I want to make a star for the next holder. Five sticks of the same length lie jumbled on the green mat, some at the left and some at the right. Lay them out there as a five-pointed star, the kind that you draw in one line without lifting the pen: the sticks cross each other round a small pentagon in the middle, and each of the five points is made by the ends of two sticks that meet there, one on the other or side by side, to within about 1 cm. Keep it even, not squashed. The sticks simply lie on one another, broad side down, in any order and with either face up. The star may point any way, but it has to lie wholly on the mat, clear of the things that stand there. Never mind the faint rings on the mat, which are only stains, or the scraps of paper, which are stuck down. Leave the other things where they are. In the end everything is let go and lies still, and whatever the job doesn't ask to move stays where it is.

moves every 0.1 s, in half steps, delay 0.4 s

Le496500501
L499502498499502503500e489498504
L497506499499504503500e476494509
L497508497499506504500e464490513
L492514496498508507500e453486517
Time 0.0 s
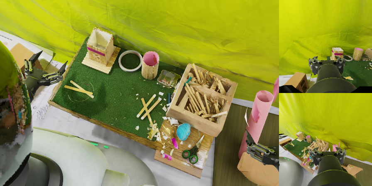C568 R585712305494558581600503505098e539675173 L430743383537528589592504461097e369719231

L490516495495510508500e442482523
L486518497495512510500e433476531
L486518497496514512500e426470536
L483520495495514515500e422462543
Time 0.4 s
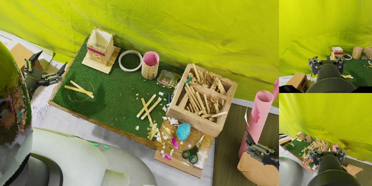C568 R585712305494558581600503505098e539675173 L430744382540530587590506457097e362717234

L483520495495516517500e419456551
L484520497494518517500e418448560
L482520498492518518500e417440569
L481518501492518520500e421432576
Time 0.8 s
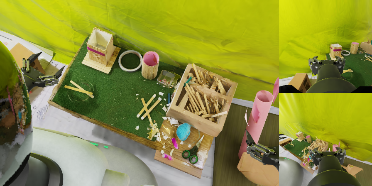C568 R585712305494558581600503505098e539675173 L428747381545535582585511449097e350712240

L483520500492520520500e426424584
L485518501492522520500e434416592
L486516503491522522500e443410600
L487512505492520524500e454404606
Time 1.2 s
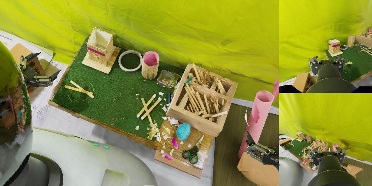C568 R585712305494558581600503505098e539675173 L425751380550545574576518437097e333701254

L491510503492520524500e466400610
L494512502492522524500e480398614
L499510504491522527500e496396618
L504510505491522527500e512396621
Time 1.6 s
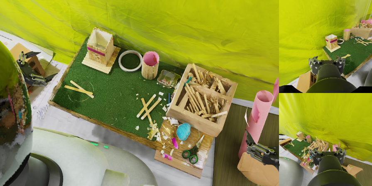C568 R585712305494558581600503505098e539675173 L423755380553557562562523425097e320683274

L508506504493522526500e526396618
L511508500493522526500e540404611
L516508498493522526500e555406610
L519508499493522526500e571410606
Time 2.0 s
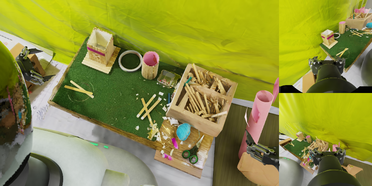C568 R585712305494558581600503505098e539675173 L422757380551571549545527415097e317662298

L522510496494520525500e581416600
L524510491494520525500e593424592
L529512485494520524500e600432583
L531512486496520523500e606440574
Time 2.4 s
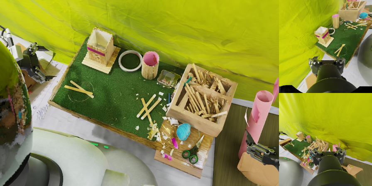C568 R585712305494558581600503505098e539675173 L425758379543582537525528407097e326641322

L530514483496518523500e611448566
L529514481496518523500e612456555
L530516478497518522500e611464547
L529516475499516520500e609470537
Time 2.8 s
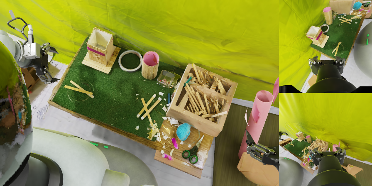C568 R585712305494558581600503505098e539675173 L431761376531591526504526404097e349624342

L526516473498516518500e604476528
L523516475497514516500e597482520
L521514475499512515500e588486515
L519512476498512513500e580490509
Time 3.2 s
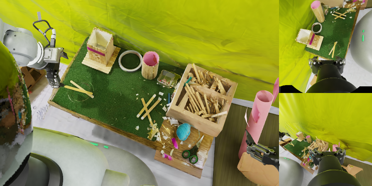C568 R585712305494558581600503505098e539675173 L437764371519596521488523403097e371616352

L518512479498510511500e570494506
L515512482499508509500e559498504
L512510485500506506500e546498503
L507506489499504504500e532500501
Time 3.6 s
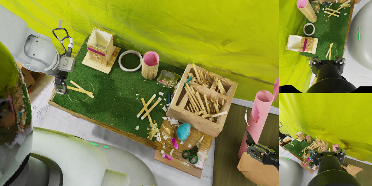C568 R585712305494558581600503505098e539675173 L441767365510598518477520405097e390612356

L504504494e519500499
Le509500501
hold
hold
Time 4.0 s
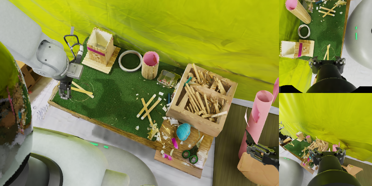C568 R585712305494558581600503505098e539675173 L443769362506598517472518406097e400611356

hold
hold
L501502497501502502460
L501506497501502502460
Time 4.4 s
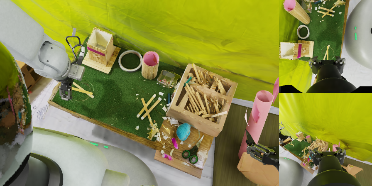C568 R585712305494558581600503505098e539675173 L443769362506598517471518406097e402611356

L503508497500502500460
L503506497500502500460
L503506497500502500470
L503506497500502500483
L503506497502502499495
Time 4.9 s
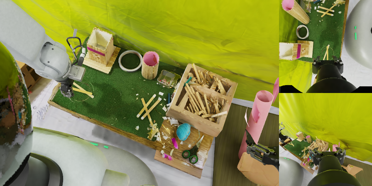C568 R585712305494558581600503505098e539675173 L443770361505598517471518406061e403612357

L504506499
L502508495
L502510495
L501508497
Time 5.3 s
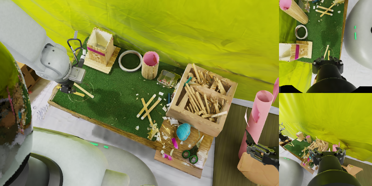C568 R585712305494558581600503505098e539675173 L444771361505598517470518406026e403613357

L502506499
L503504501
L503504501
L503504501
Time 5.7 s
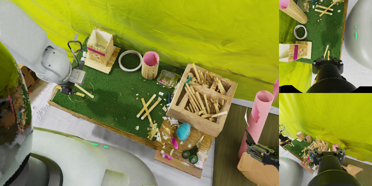C568 R585712305494558581600503505098e539675173 L444773360506598517470518406026e404615358

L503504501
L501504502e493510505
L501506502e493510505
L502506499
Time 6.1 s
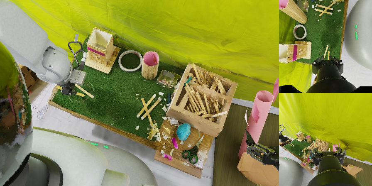C568 R585712305494558581600503505098e539675173 L444774360506598517470518406026e404615358

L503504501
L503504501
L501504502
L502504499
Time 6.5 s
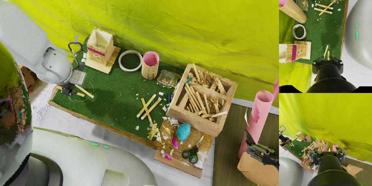C568 R585712305494558581600503505098e539675173 L444775360506598517469518407026e404617359

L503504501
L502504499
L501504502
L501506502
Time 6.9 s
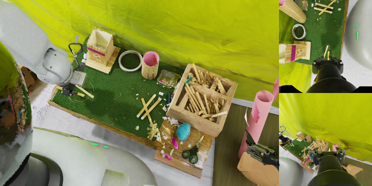C568 R585712305494558581600503505098e539675173 L444776360506598517470518406026e404618360

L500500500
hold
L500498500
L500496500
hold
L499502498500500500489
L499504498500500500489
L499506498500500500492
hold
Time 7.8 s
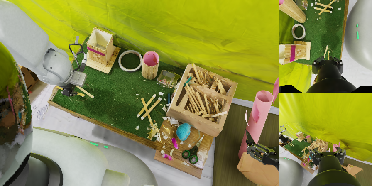C568 R585712305494558581600503505098e539675173 L444776361506598517469518407026e404618360

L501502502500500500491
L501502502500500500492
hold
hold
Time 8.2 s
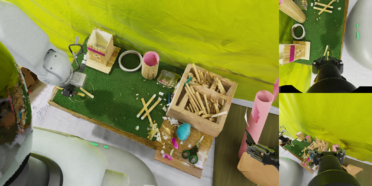C568 R585712305494558581600503505098e539675173 L444777360506598517469518407015e404619360

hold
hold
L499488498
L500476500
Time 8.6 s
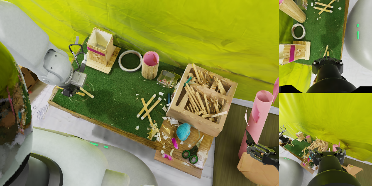C568 R585712305494558581600503505098e539675173 L444777360506598517470518406004e404619360

L485474499491500503522
L471480496481498505522
L466490506481498505515
L467498508481498507500
L479500508489498504500
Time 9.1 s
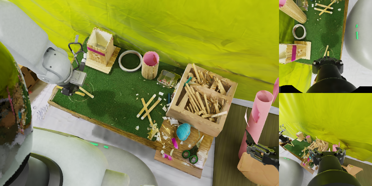C568 R585712305494558581600503505098e539675173 L443774360505599515469516406007e403617359

L496498512
L501498504
hold
hold
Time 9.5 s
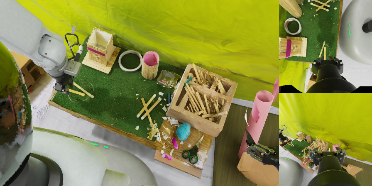C568 R585712305494558581600503505098e539675173 L436773359500600500469500405025e401613358

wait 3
L501504502
L501508504500504500500
L501510504
L501510502501504502500
L500510500
L499508498e486514507
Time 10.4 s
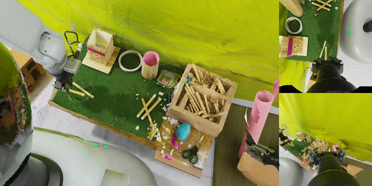C568 R585712305494558581600503505098e539675173 L436773360501600501469501405025e401614358

L497508499e481514507
L501508497
L500506500
L500506500
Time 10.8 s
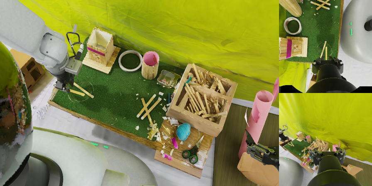C568 R585712305494558581600503505098e539675173 L436775360500600501467501406025e401615358

L500506500
L499508498
L500508500
L499506498
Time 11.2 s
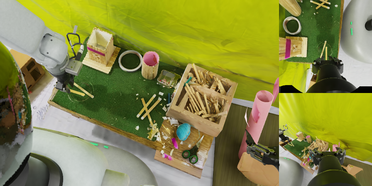C568 R585712305494558581600503505098e539675173 L437776360500600501467501406025e400617359

L500506500
L500508500
L499508498
L500500500
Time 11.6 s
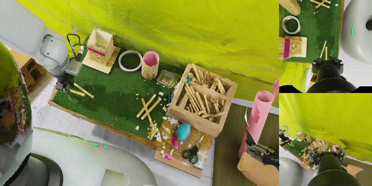C568 R585712305494558581600503505098e539675173 L436776360500600501467501405025e400618360

hold
L500498500
hold
L499502498500500500490
L499506498500500500490
L499506498500500500492
L499506498
L499504498500500500491
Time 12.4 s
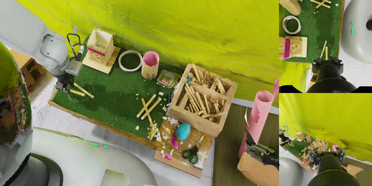C568 R585712305494558581600503505098e539675173 L437776361500600501467501405022e400618360

L499504498500500500492
L499504498
hold
hold
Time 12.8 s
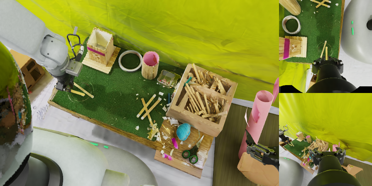C568 R585712305494558581600503505098e539675173 L437777360500600501467501405013e400618360

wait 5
L501490497
L501478497
L528474496498514501500
L554478495498530501500
L587480498499544498500
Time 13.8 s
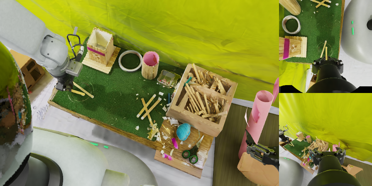C568 R585712305494558581600503505098e539675173 L437777360500600501467501405009e400618360

L600482500501550497500e551504499
L608496499502552499500e551524505
L609512494500552500500
L594518495499544498500
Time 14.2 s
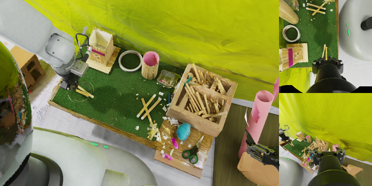C568 R585712305494558581600503505098e539675173 L446772359500600499449499414009e408616358

L575520500500536500500e538542510
L537514503500518500500e507534512
L517504500
hold
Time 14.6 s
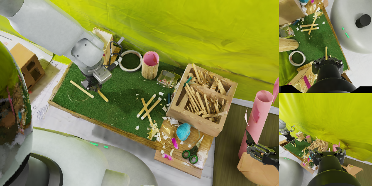C568 R585712305494558581600503505098e539675173 L464773358500600500424500435009e418619358

hold
hold
L501506502
L503512503
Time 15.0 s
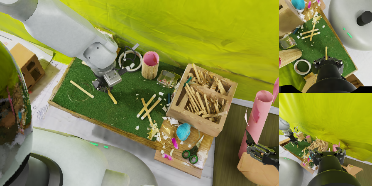C568 R585712305494558581600503505098e539675173 L471775358500600499417500445009e422623359

L501512502502500499517e475532518
L500506500502500499517e463534520
L501502491498500501513
L503502490
L501502496
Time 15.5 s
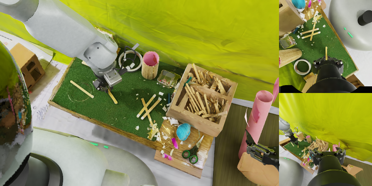C568 R585712305494558581600503505098e539675173 L471776359501600500417501445010e422624360

hold
hold
L500488500
L498476501
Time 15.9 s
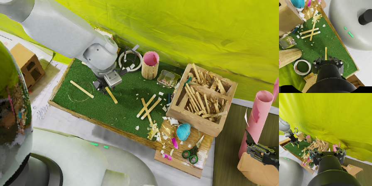C568 R585712305494558581600503505098e539675173 L471776359501600500417501445025e418628362

L472470504499488498500e439494507
L440474505499478498500e410496511
L412488504498470501500
L403498503498466501500
L407514506498468501500
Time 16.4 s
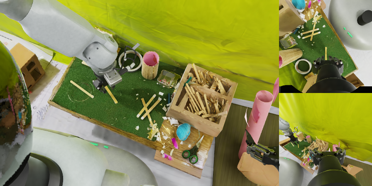C568 R585712305494558581600503505098e539675173 L469773360501600501418501442025e413626362

L420522504498474501500
L457516499498486501500e488492496
L485506495e514486497
hold
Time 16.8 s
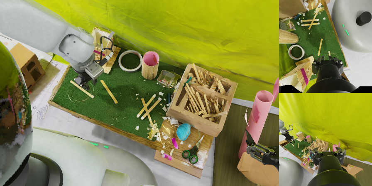C568 R585712305494558581600503505098e539675173 L453772362501600501432501427025e398626363

hold
hold
hold
hold
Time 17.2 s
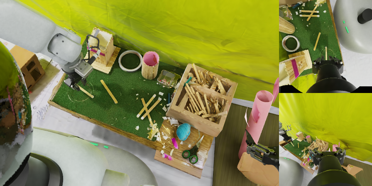C568 R585712305494558581600503505098e539675173 L446774362501600500439500421025e393625362

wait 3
L500506500
L501512502502502499500
L499512503
L498510501e525490499
L501508502e529488498
L498504507
L498504507
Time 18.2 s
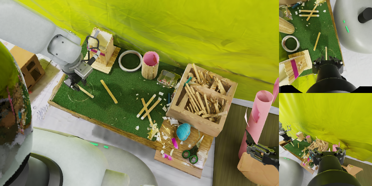C568 R585712305494558581600503505098e539675173 L446776362501600500438501422025e394625362

L499504504
L501506502
L501508502e515498501
L500500500
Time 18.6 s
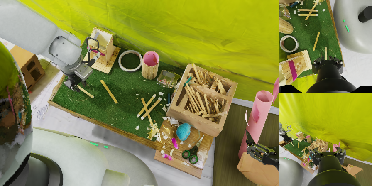C568 R585712305494558581600503505098e539675173 L446777361501600500438501422025e397625362

hold
hold
hold
L500504500500500500490
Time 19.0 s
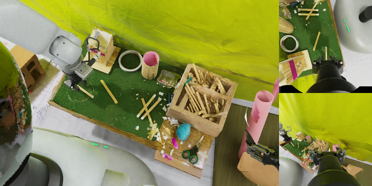C568 R585712305494558581600503505098e539675173 L446777362501600500438501421025e398624362

L500506500500500500490
L499506498500500500493
L499506498
L497506497498500501491
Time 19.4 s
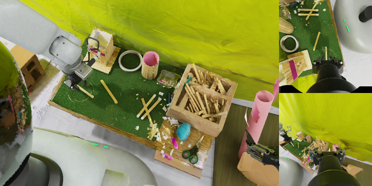C568 R585712305494558581600503505098e539675173 L446777362501600501438501422022e399624362

L497506497498500501491
L496506495499500503495
L497504497
L497504497
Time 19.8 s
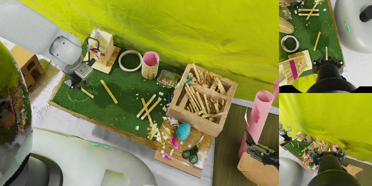C568 R585712305494558581600503505098e539675173 L446777362502600501438502422014e399624362

L497504497
L497504497
L497504497
L497504497
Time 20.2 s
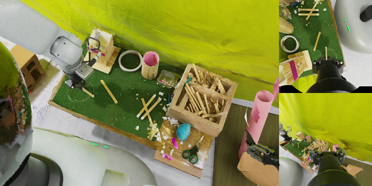C568 R585712305494558581600503505098e539675173 L446777362501600501438501422007e399624362

L497504497
L499492496
L499480496
L535470502500488500500
L569468509499478498500
L608480516499474498500
L622494519500468500500e584522503
L618510519501472497500e588528502
L596522524504476499500
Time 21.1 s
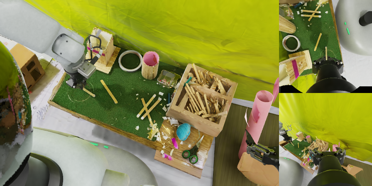C568 R585712305494558581600503505098e539675173 L452772361500600500445500417007e403623362

L550516516502486499500
L521502510
L503498508
L502498506
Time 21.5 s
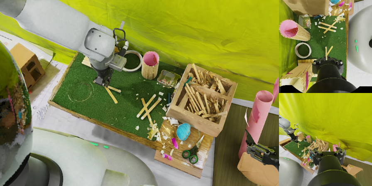C568 R585712305494558581600503505098e539675173 L472774363500600499461499408007e414627362

L502498506
L501498504
hold
hold
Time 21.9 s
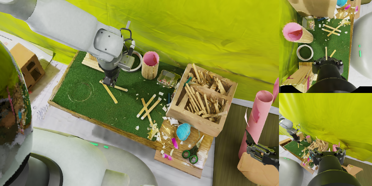C568 R585712305494558581600503505098e539675173 L477775364500600499465500406007e418630363

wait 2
L505504507
L508508510
L507508506
L500508500e519496495
L497506499501500502519e519494493
L498502501503502501519
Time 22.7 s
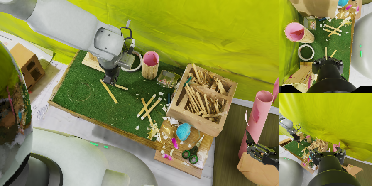C568 R585712305494558581600503505098e539675173 L478775366501600500465501406007e419630362

L498502501500500500514
hold
hold
hold
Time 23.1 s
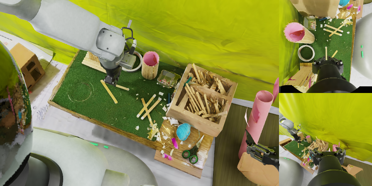C568 R585712305494558581600503505098e539675173 L478776366501600500465501406017e421630362

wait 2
R500500500500500500460 L497488499
R500500500500500500460 L496474499501500502500
R500500500500500500460e504458492 L476474498
R500500500500500500460e505444490 L457482494
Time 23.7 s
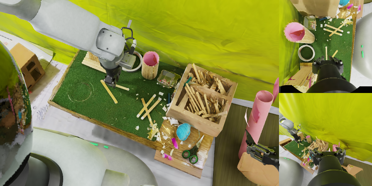C568 R585712305494558581600503505098e539674173 L478776366501600500465501406025e420630362

R499502498497500499469 L427484493
R501498502500500500482 L413478489e451450488
R499498503502500499494e505450496 L397474486e444440482
Re506438493 L386472484
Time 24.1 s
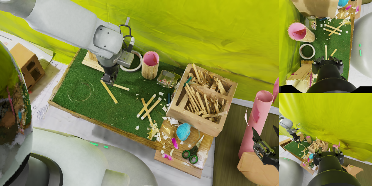C568 R585712305494557582600503505051e539671172 L475772366500600500465501406025e418626361

L379472484
L381470482
Re506456500 L381470484e439442461
Re506448500 L384472480e447442455
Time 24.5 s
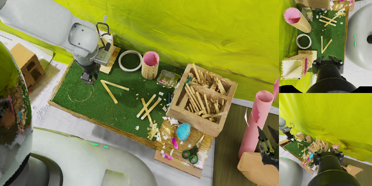C568 R585712305494558581600503505027e539665171 L453767365500600501465501406025e404616358

L391474487
L401476485
L421480488
Re507460502 L436484489
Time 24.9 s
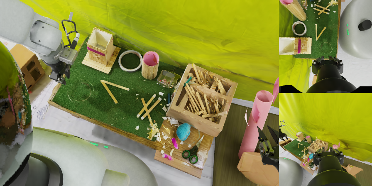C568 R585712305494558582600503505026e540660171 L429761363500600501465501407025e389606352

Re505464502 L468490493
L490496495
hold
hold
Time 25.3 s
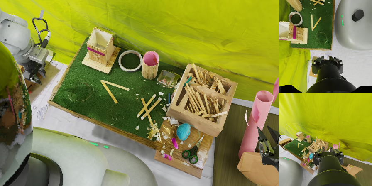C568 R585712305494557582600503505026e540658171 L412757361500600501465501406025e380600345

hold
hold
hold
hold
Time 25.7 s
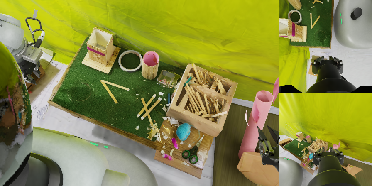C568 R585712305494558582600503505026e540655171 L411757361500600501465500406025e378599344

hold
hold
R499502503e505500502
R492508514498494501500e516502509
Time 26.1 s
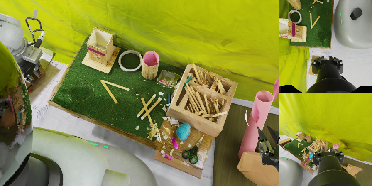C568 R585712305494557582600503505026e541654172 L411757361500600501465500406025e378599344

R480516527498488501500e533506516
R472524540498484501500e545508524
R461530550499480498500e557512533
R452536560499476496500e568514541
R437540568497470497500e577514555
R425544574496466495500e587512568
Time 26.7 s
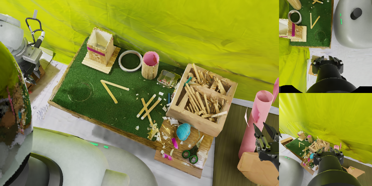C568 R582714309489558581599503511026e545655174 L411757361500600501465500406025e378599344

R413548576495462493500e592510582
R402552576495458493500e592508594
R394552573497454491500e588502608
R387556565495452487500e584496620
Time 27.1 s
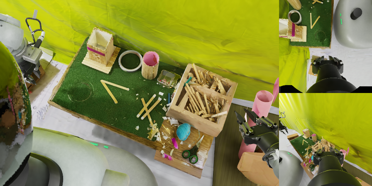C568 R570722324475560576595500532026e561657185 L411757361500600501465500406025e378599344

R380558557496450482500e576490632
R379558546495448481500e567484644
R380560533494446479500e554478653
R386560525497444475500e541472658
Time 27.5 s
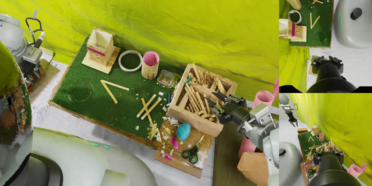C568 R550732339457564564580494560026e578658206 L411757361500600501465500406025e378599344

R393560516499442475500e525462661
R409572495495442470500e508452663
R423572488495444468500e492450660
R435564485499444468500e475446654
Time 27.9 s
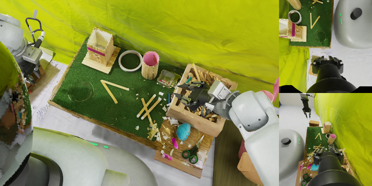C568 R530741347448572547555486582026e589654231 L411757361500600501465500406025e378599344

R453562483498444467500e462442646
R473560478498446465500e448440638
R487554481500448466500e437440625
R502550482500452466500e429442613
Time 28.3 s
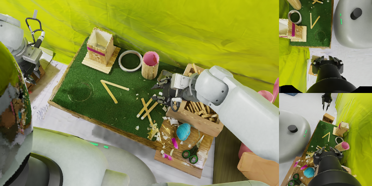C568 R513753349450583525514479597026e590646263 L411757361500600501465500406025e378599344

R514544486500454466500e422444601
R523536492501458468500e420448589
R528530496500462470500e421454576
R534524500500464472500e425460562
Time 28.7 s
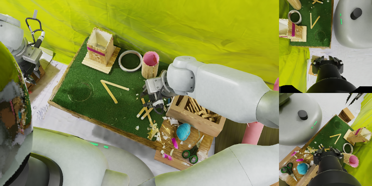C568 R507763347465593509472481594026e579634289 L411757361500600501465500406025e378599344

R534516505502470476500e431466551
R532510505501476478500e440470539
R530508506500480483500e449478529
R524504508502486487500e463484520
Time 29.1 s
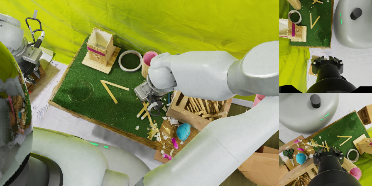C568 R511770346486599501440490579026e563624307 L411757361500600501465500406025e378599344

R517502506501492491500e479490512
R508500505e491496505
R508500505
R506500504
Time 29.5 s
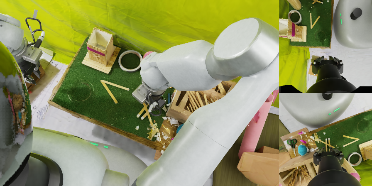C568 R515771347497600500428498570026e553619314 L411757361500600501465500406025e378599344

R506500504
R506500504
R505500502
hold
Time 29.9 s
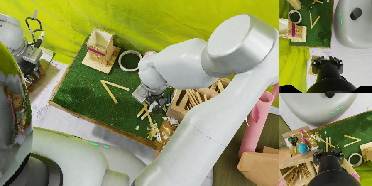C568 R515771348499600500427499569026e551618315 L411757361500600501465500406025e378599344

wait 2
R502504499
R502508499
R499510498
R499510498500502500500
R499510498e515516499
R500512500e516518498
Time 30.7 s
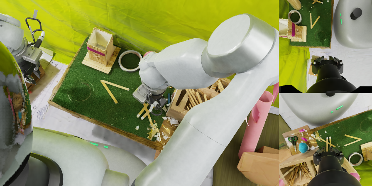C568 R516772348499600500427499568026e551619315 L411757361500600501465500406025e378599344

R498510501
R498508501
R498506501
R498506501
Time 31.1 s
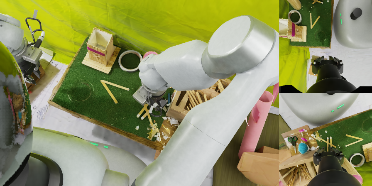C568 R516773347500600500427500569026e552621316 L411757361500600501465500406025e378599344

R499506503
R498506501
R498506501
R498506501e512512498
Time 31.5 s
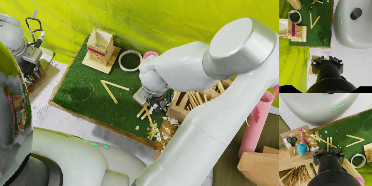C568 R516775347499600500428499569026e553622316 L411757361500600501465500406025e378599344

R498506501e512512498
R496504501
R499504503
R500500500
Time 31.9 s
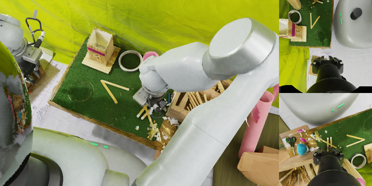C568 R517776347500600500427500569026e553623316 L411757361500600501465500406025e378599344

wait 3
R500504500500500500489
R500506500500500500489
R499506498500500500492
R501504497
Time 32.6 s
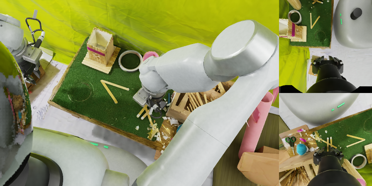C568 R516776347499600500428499569025e554625316 L411757361500600501465500406025e378599344

R501506497499500498491
R501506496499500498492
R502504495497500499495
R502504495
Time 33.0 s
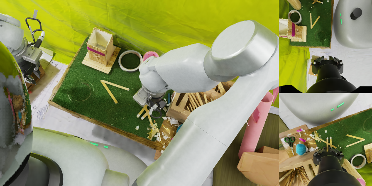C568 R516777348499600501428499569015e554625316 L411757361500600501465500406025e378599344

R502504495
R501504496
R501504496
R501504496
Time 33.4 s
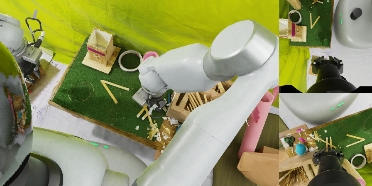C568 R516777348499600501427499569009e554625316 L411757361500600501465500406025e378599344

R501504496
R501504496
R501492496
R499480496
R471474508501512502500
R444476521501524502500
R413478536501534502500
R396480548501542502500
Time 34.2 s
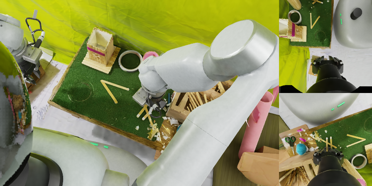C568 R517776348500600500428500569009e553625317 L411757361500600501465500406025e378599344

R390494553503542501500e464550541
R388506554503542501500e459562545
R400512541501536504500
R416514539503530503500
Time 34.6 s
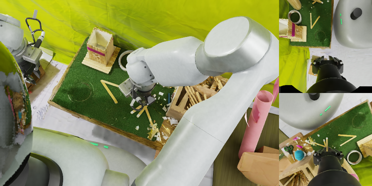C568 R504771352500600499448501586008e549627320 L411757361500600501465500406025e378599344

R453508522501516502500
R480500509
R496498506
R496498501
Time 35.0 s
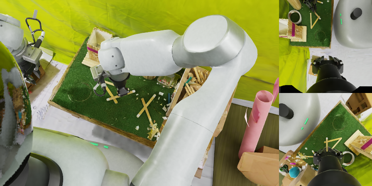C568 R488773358500600500472500596008e543636327 L411757361500600501465500406025e378599344

R496498501
R496498501
R496498501
hold
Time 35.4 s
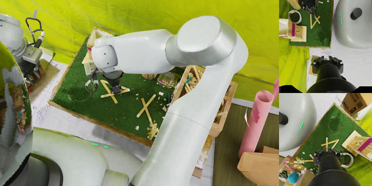C568 R484774360499600500476499597008e540639329 L411757361500600501465500406025e378599344

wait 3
R495504504
R492508507502502499500
R492508503
R497506499
R500504500500500500518
R503504501500500500518e489492504
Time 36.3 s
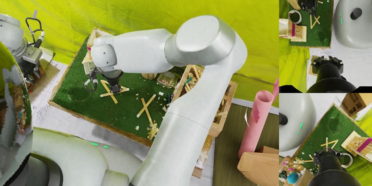C568 R483774361499600501476499597008e540639329 L411757361500600501465500406025e378599344

R502504499500500500513e491492503
R504502501
hold
hold
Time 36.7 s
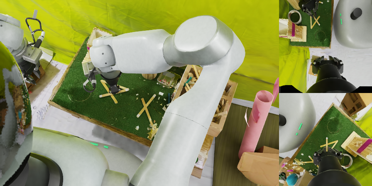C568 R482775361499600501476499597017e539640330 L411757361500600501465500406025e378599344

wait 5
R502488499
R501476497
R512478491499516498500
R520488484500532500500
R530492476501546502500
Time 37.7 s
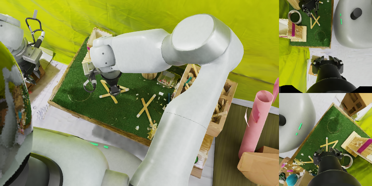C568 R482775361499600501476499597025e539639330 L411757361500600501465500406025e378599344

R537490467499554503500e479426489
R557490469499558496500e478424487
R560496459499564496500
R561500458499570498500
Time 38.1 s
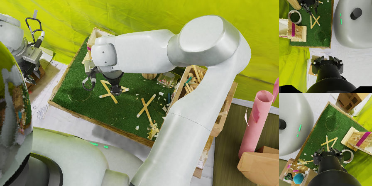C568 R485772358500600502493498600025e541636328 L411757361500600501465500406025e378599344

R560500455498572501500e537482472
R558504460498572501500e527478475
R557508462500570500500
R553510464500564500500
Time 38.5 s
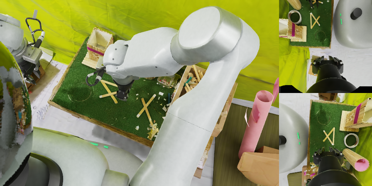C568 R496770349501600502546498589025e542625324 L411757361500600501465500406025e378599344

R546510464498558501500e521488482
R537510474498548501500e509486488
R535508479499538498500
R517504488500522500500
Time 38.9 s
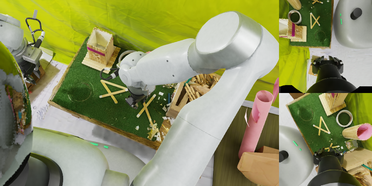C568 R506772339501600501584498555025e548622319 L411757361500600501465500406025e378599344

R504500494501506502500
hold
hold
hold
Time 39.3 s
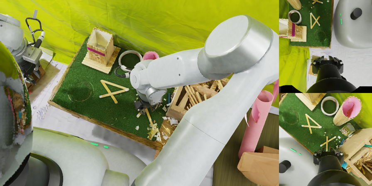C568 R511774334502600500595498530025e551621317 L411757361500600501465500406025e378599344

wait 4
R499504503
R499508504501502502500
R499510504
R501510504
R501510504
R501508502
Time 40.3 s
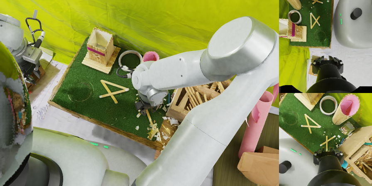C568 R511774334500600500595500530025e552622316 L411757361500600501465500406025e378599344

R501508502
R501508502
R501506502
R501506502
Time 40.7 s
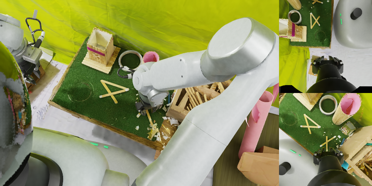C568 R511776335500600500596500529025e552623317 L411757361500600501465500406025e378599344

R500500500
hold
hold
hold
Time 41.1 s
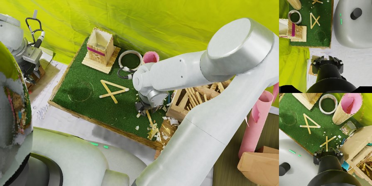C568 R511776335500600500596500529025e552624317 L411757361500600501465500406025e378599344

R500504500500500500490
R500506500500500500490
R500506500500500500492
R499506498
R497506499498500501491
R497506499498500501492
R497504497500500500495
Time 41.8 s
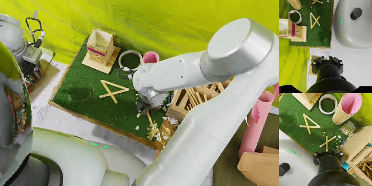C568 R511777335500600501596500529016e552624317 L411757361500600501465500406025e378599344

R496504495
R496504495
R496504495
R496504495
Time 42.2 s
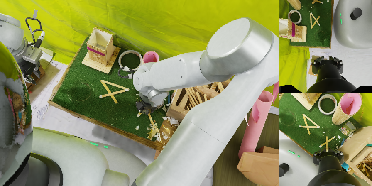C568 R511777335500600501596499529008e552624317 L411757361500600501465500406025e378599344

R496504495
R496504495
R496504495
R494492496
R493480498496500501500
R475476513498516501500
R456480531500532500500
R431482549502544499500
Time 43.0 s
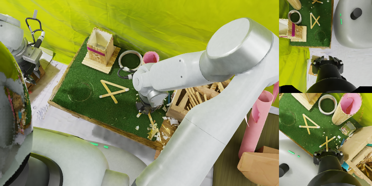C568 R511777335501600501596499529008e552624317 L411757361500600501465500406025e378599344

R416482561503554501500e567628497
R403488567503560501500e624770466
R389488575501578508500e584810461
R389488585503584509500e500732489
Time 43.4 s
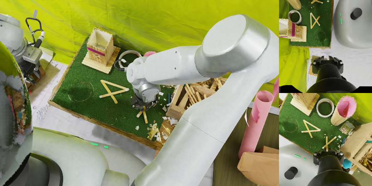C568 R505773337501600499599499511008e551627318 L411757361500600501465500406025e378599344

R392498582502582510500e446654515
R408504563501558508500
R430508547501540502500
R461506523498520501500
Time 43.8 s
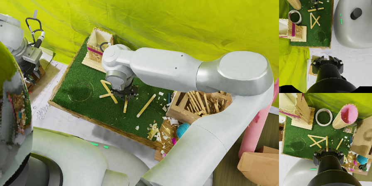C568 R486773348504600500596497471008e560660318 L411757361500600501465500406025e378599344

R484500508
hold
hold
hold
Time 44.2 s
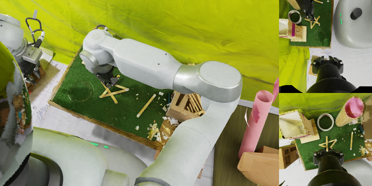C568 R469774360501600500577500436008e550679321 L411757361500600501465500406025e378599344

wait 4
R503506501
R505512502502500499500
R505510502502500499518
R504506501499502498518
R504504501499502498514
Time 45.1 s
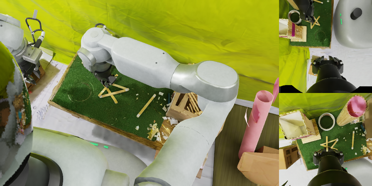C568 R468774361500600499577500436008e549681322 L411757361500600501465500406025e378599344

hold
hold
hold
hold
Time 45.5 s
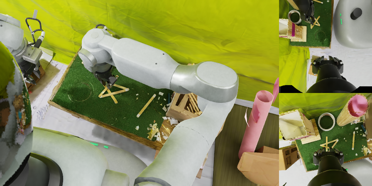C568 R469775361501600500576499435025e549681322 L411757361500600501465500406025e378599344

R500488500
R502476499
R527474488
R555478476
R590486461
R606488453
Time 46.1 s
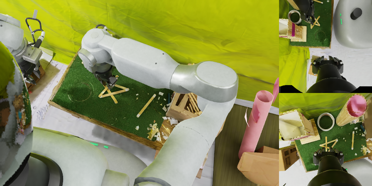C568 R469775361501600499576499435025e550681321 L411757361500600501465500406025e378599344

R615500447502500499500
R617510447e586456420
R599518451e567454433
R587520460
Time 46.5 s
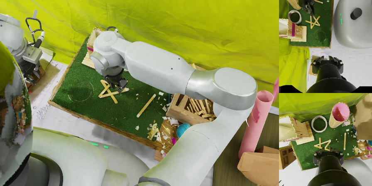C568 R481771355501600499576499435025e560677314 L411757361500600501465500406025e378599344

R546512475
R518502491
hold
hold
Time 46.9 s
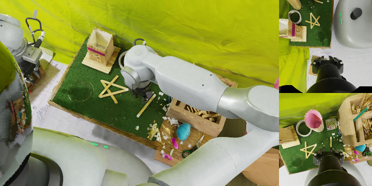C568 R501773346501600501577500436025e574671301 L411757361500600501465500406025e378599344

hold
R502502499
R502508499
R502512499
R502508499498498501500e498488507
R502506499e497484510
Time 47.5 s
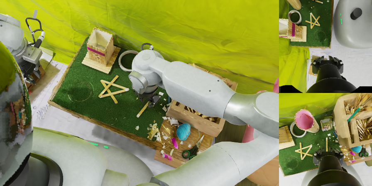C568 R505774344501600500576499435025e577670297 L411757361500600501465500406025e378599344

R503504501
R499506498
R499506503
R498506501
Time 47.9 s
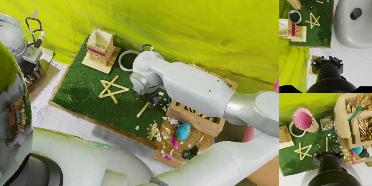C568 R505776343500600500577500436025e577670297 L411757361500600501465500406025e378599344

R500506500
R500500500
hold
hold
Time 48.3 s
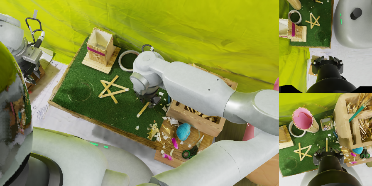C568 R505776343501600500577499436025e577669298 L411757361500600501465500406025e378599344

hold
R500504500500500500489
R500506500500500500489
R500506500500500500492
R500506500
R500506500500500500492
R500506500500500500492
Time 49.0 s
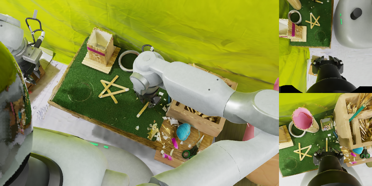C568 R506777343501600500577499436020e577669298 L411757361500600501465500406025e378599344

R499506498500500500495
R499504498
R499504498
R499504498
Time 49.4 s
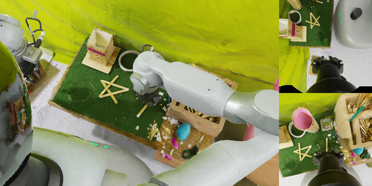C568 R506777344501600500577500436010e577669298 L411757361500600501465500406025e378599344

R499504498
R499504498
R499504498
R499504498
R497492499
R497480499
R466470519500478500500
R438466540500458500500
R405476560500440500500
R391488569502430499500
R399504567502438499500
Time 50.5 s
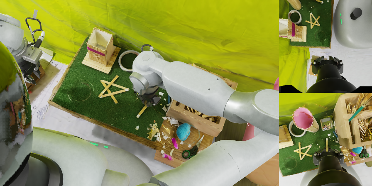C568 R504774344501600499581499441008e574668302 L411757361500600501465500406025e378599344

R412516556502448499500e412488575
R454514532502472499500e447486543
R489504510499492498500
R503500503
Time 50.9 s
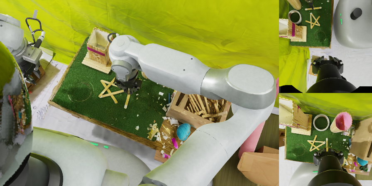C568 R486772355501600500599499483008e562667315 L411757361500600501465500406025e378599344

hold
hold
hold
hold
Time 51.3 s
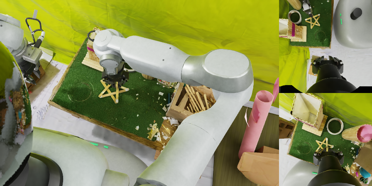C568 R481774359501600500600499495008e554666322 L411757361500600501465500406025e378599344

hold
R499504503503502501500
R498510505
R499510503500500500518
R501506502500500500518
R500502500500500500513
hold
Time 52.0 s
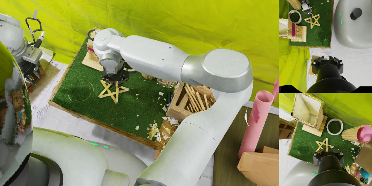C568 R481774359501600501600499495008e553666322 L411757361500600501465500406025e378599344

hold
hold
R501488497
R501476497
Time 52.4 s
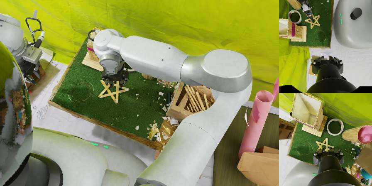C568 R481775360501600501600499495025e553666323 L411757361500600501465500406025e378599344

R517468481
R533468462
R551462437
R563456422
R569452415e576450428
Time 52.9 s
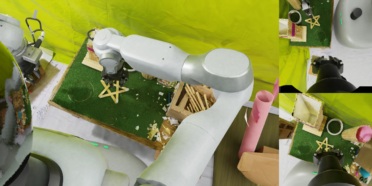C568 R482771358501600500600499495025e556664320 L411757361500600501465500406025e378599344

R569452415e571446421
R559460427
R547470436
R526482465
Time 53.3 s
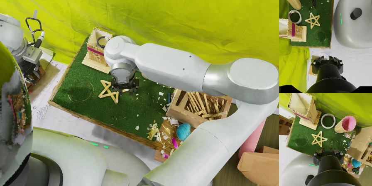C568 R493763344501600501600499495025e568657310 L411757361500600501465500406025e378599344

R509494488
hold
hold
hold
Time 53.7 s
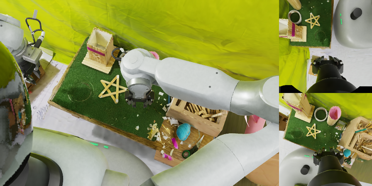C568 R502757333501600501600499495025e577651299 L411757361500600501465500406025e378599344

hold
hold
hold
hold
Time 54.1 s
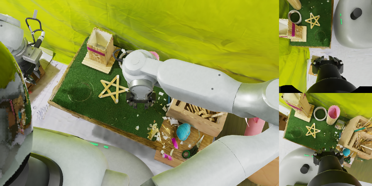C568 R503756333501600501600499495025e578651298 L411757361500600501465500406025e378599344

hold
hold
hold
hold
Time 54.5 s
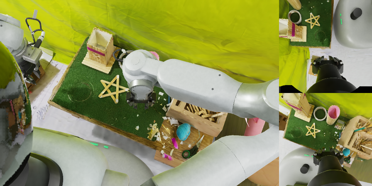C568 R503756333501600501600499495025e578651298 L411757361500600501465500406025e378599344

hold
hold
hold
hold
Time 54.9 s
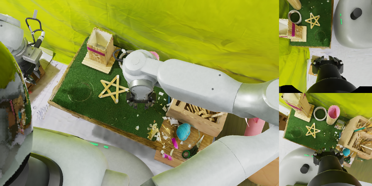C568 R503756333501600501600499495025e578651298 L411757361500600501465500406025e378599344

done
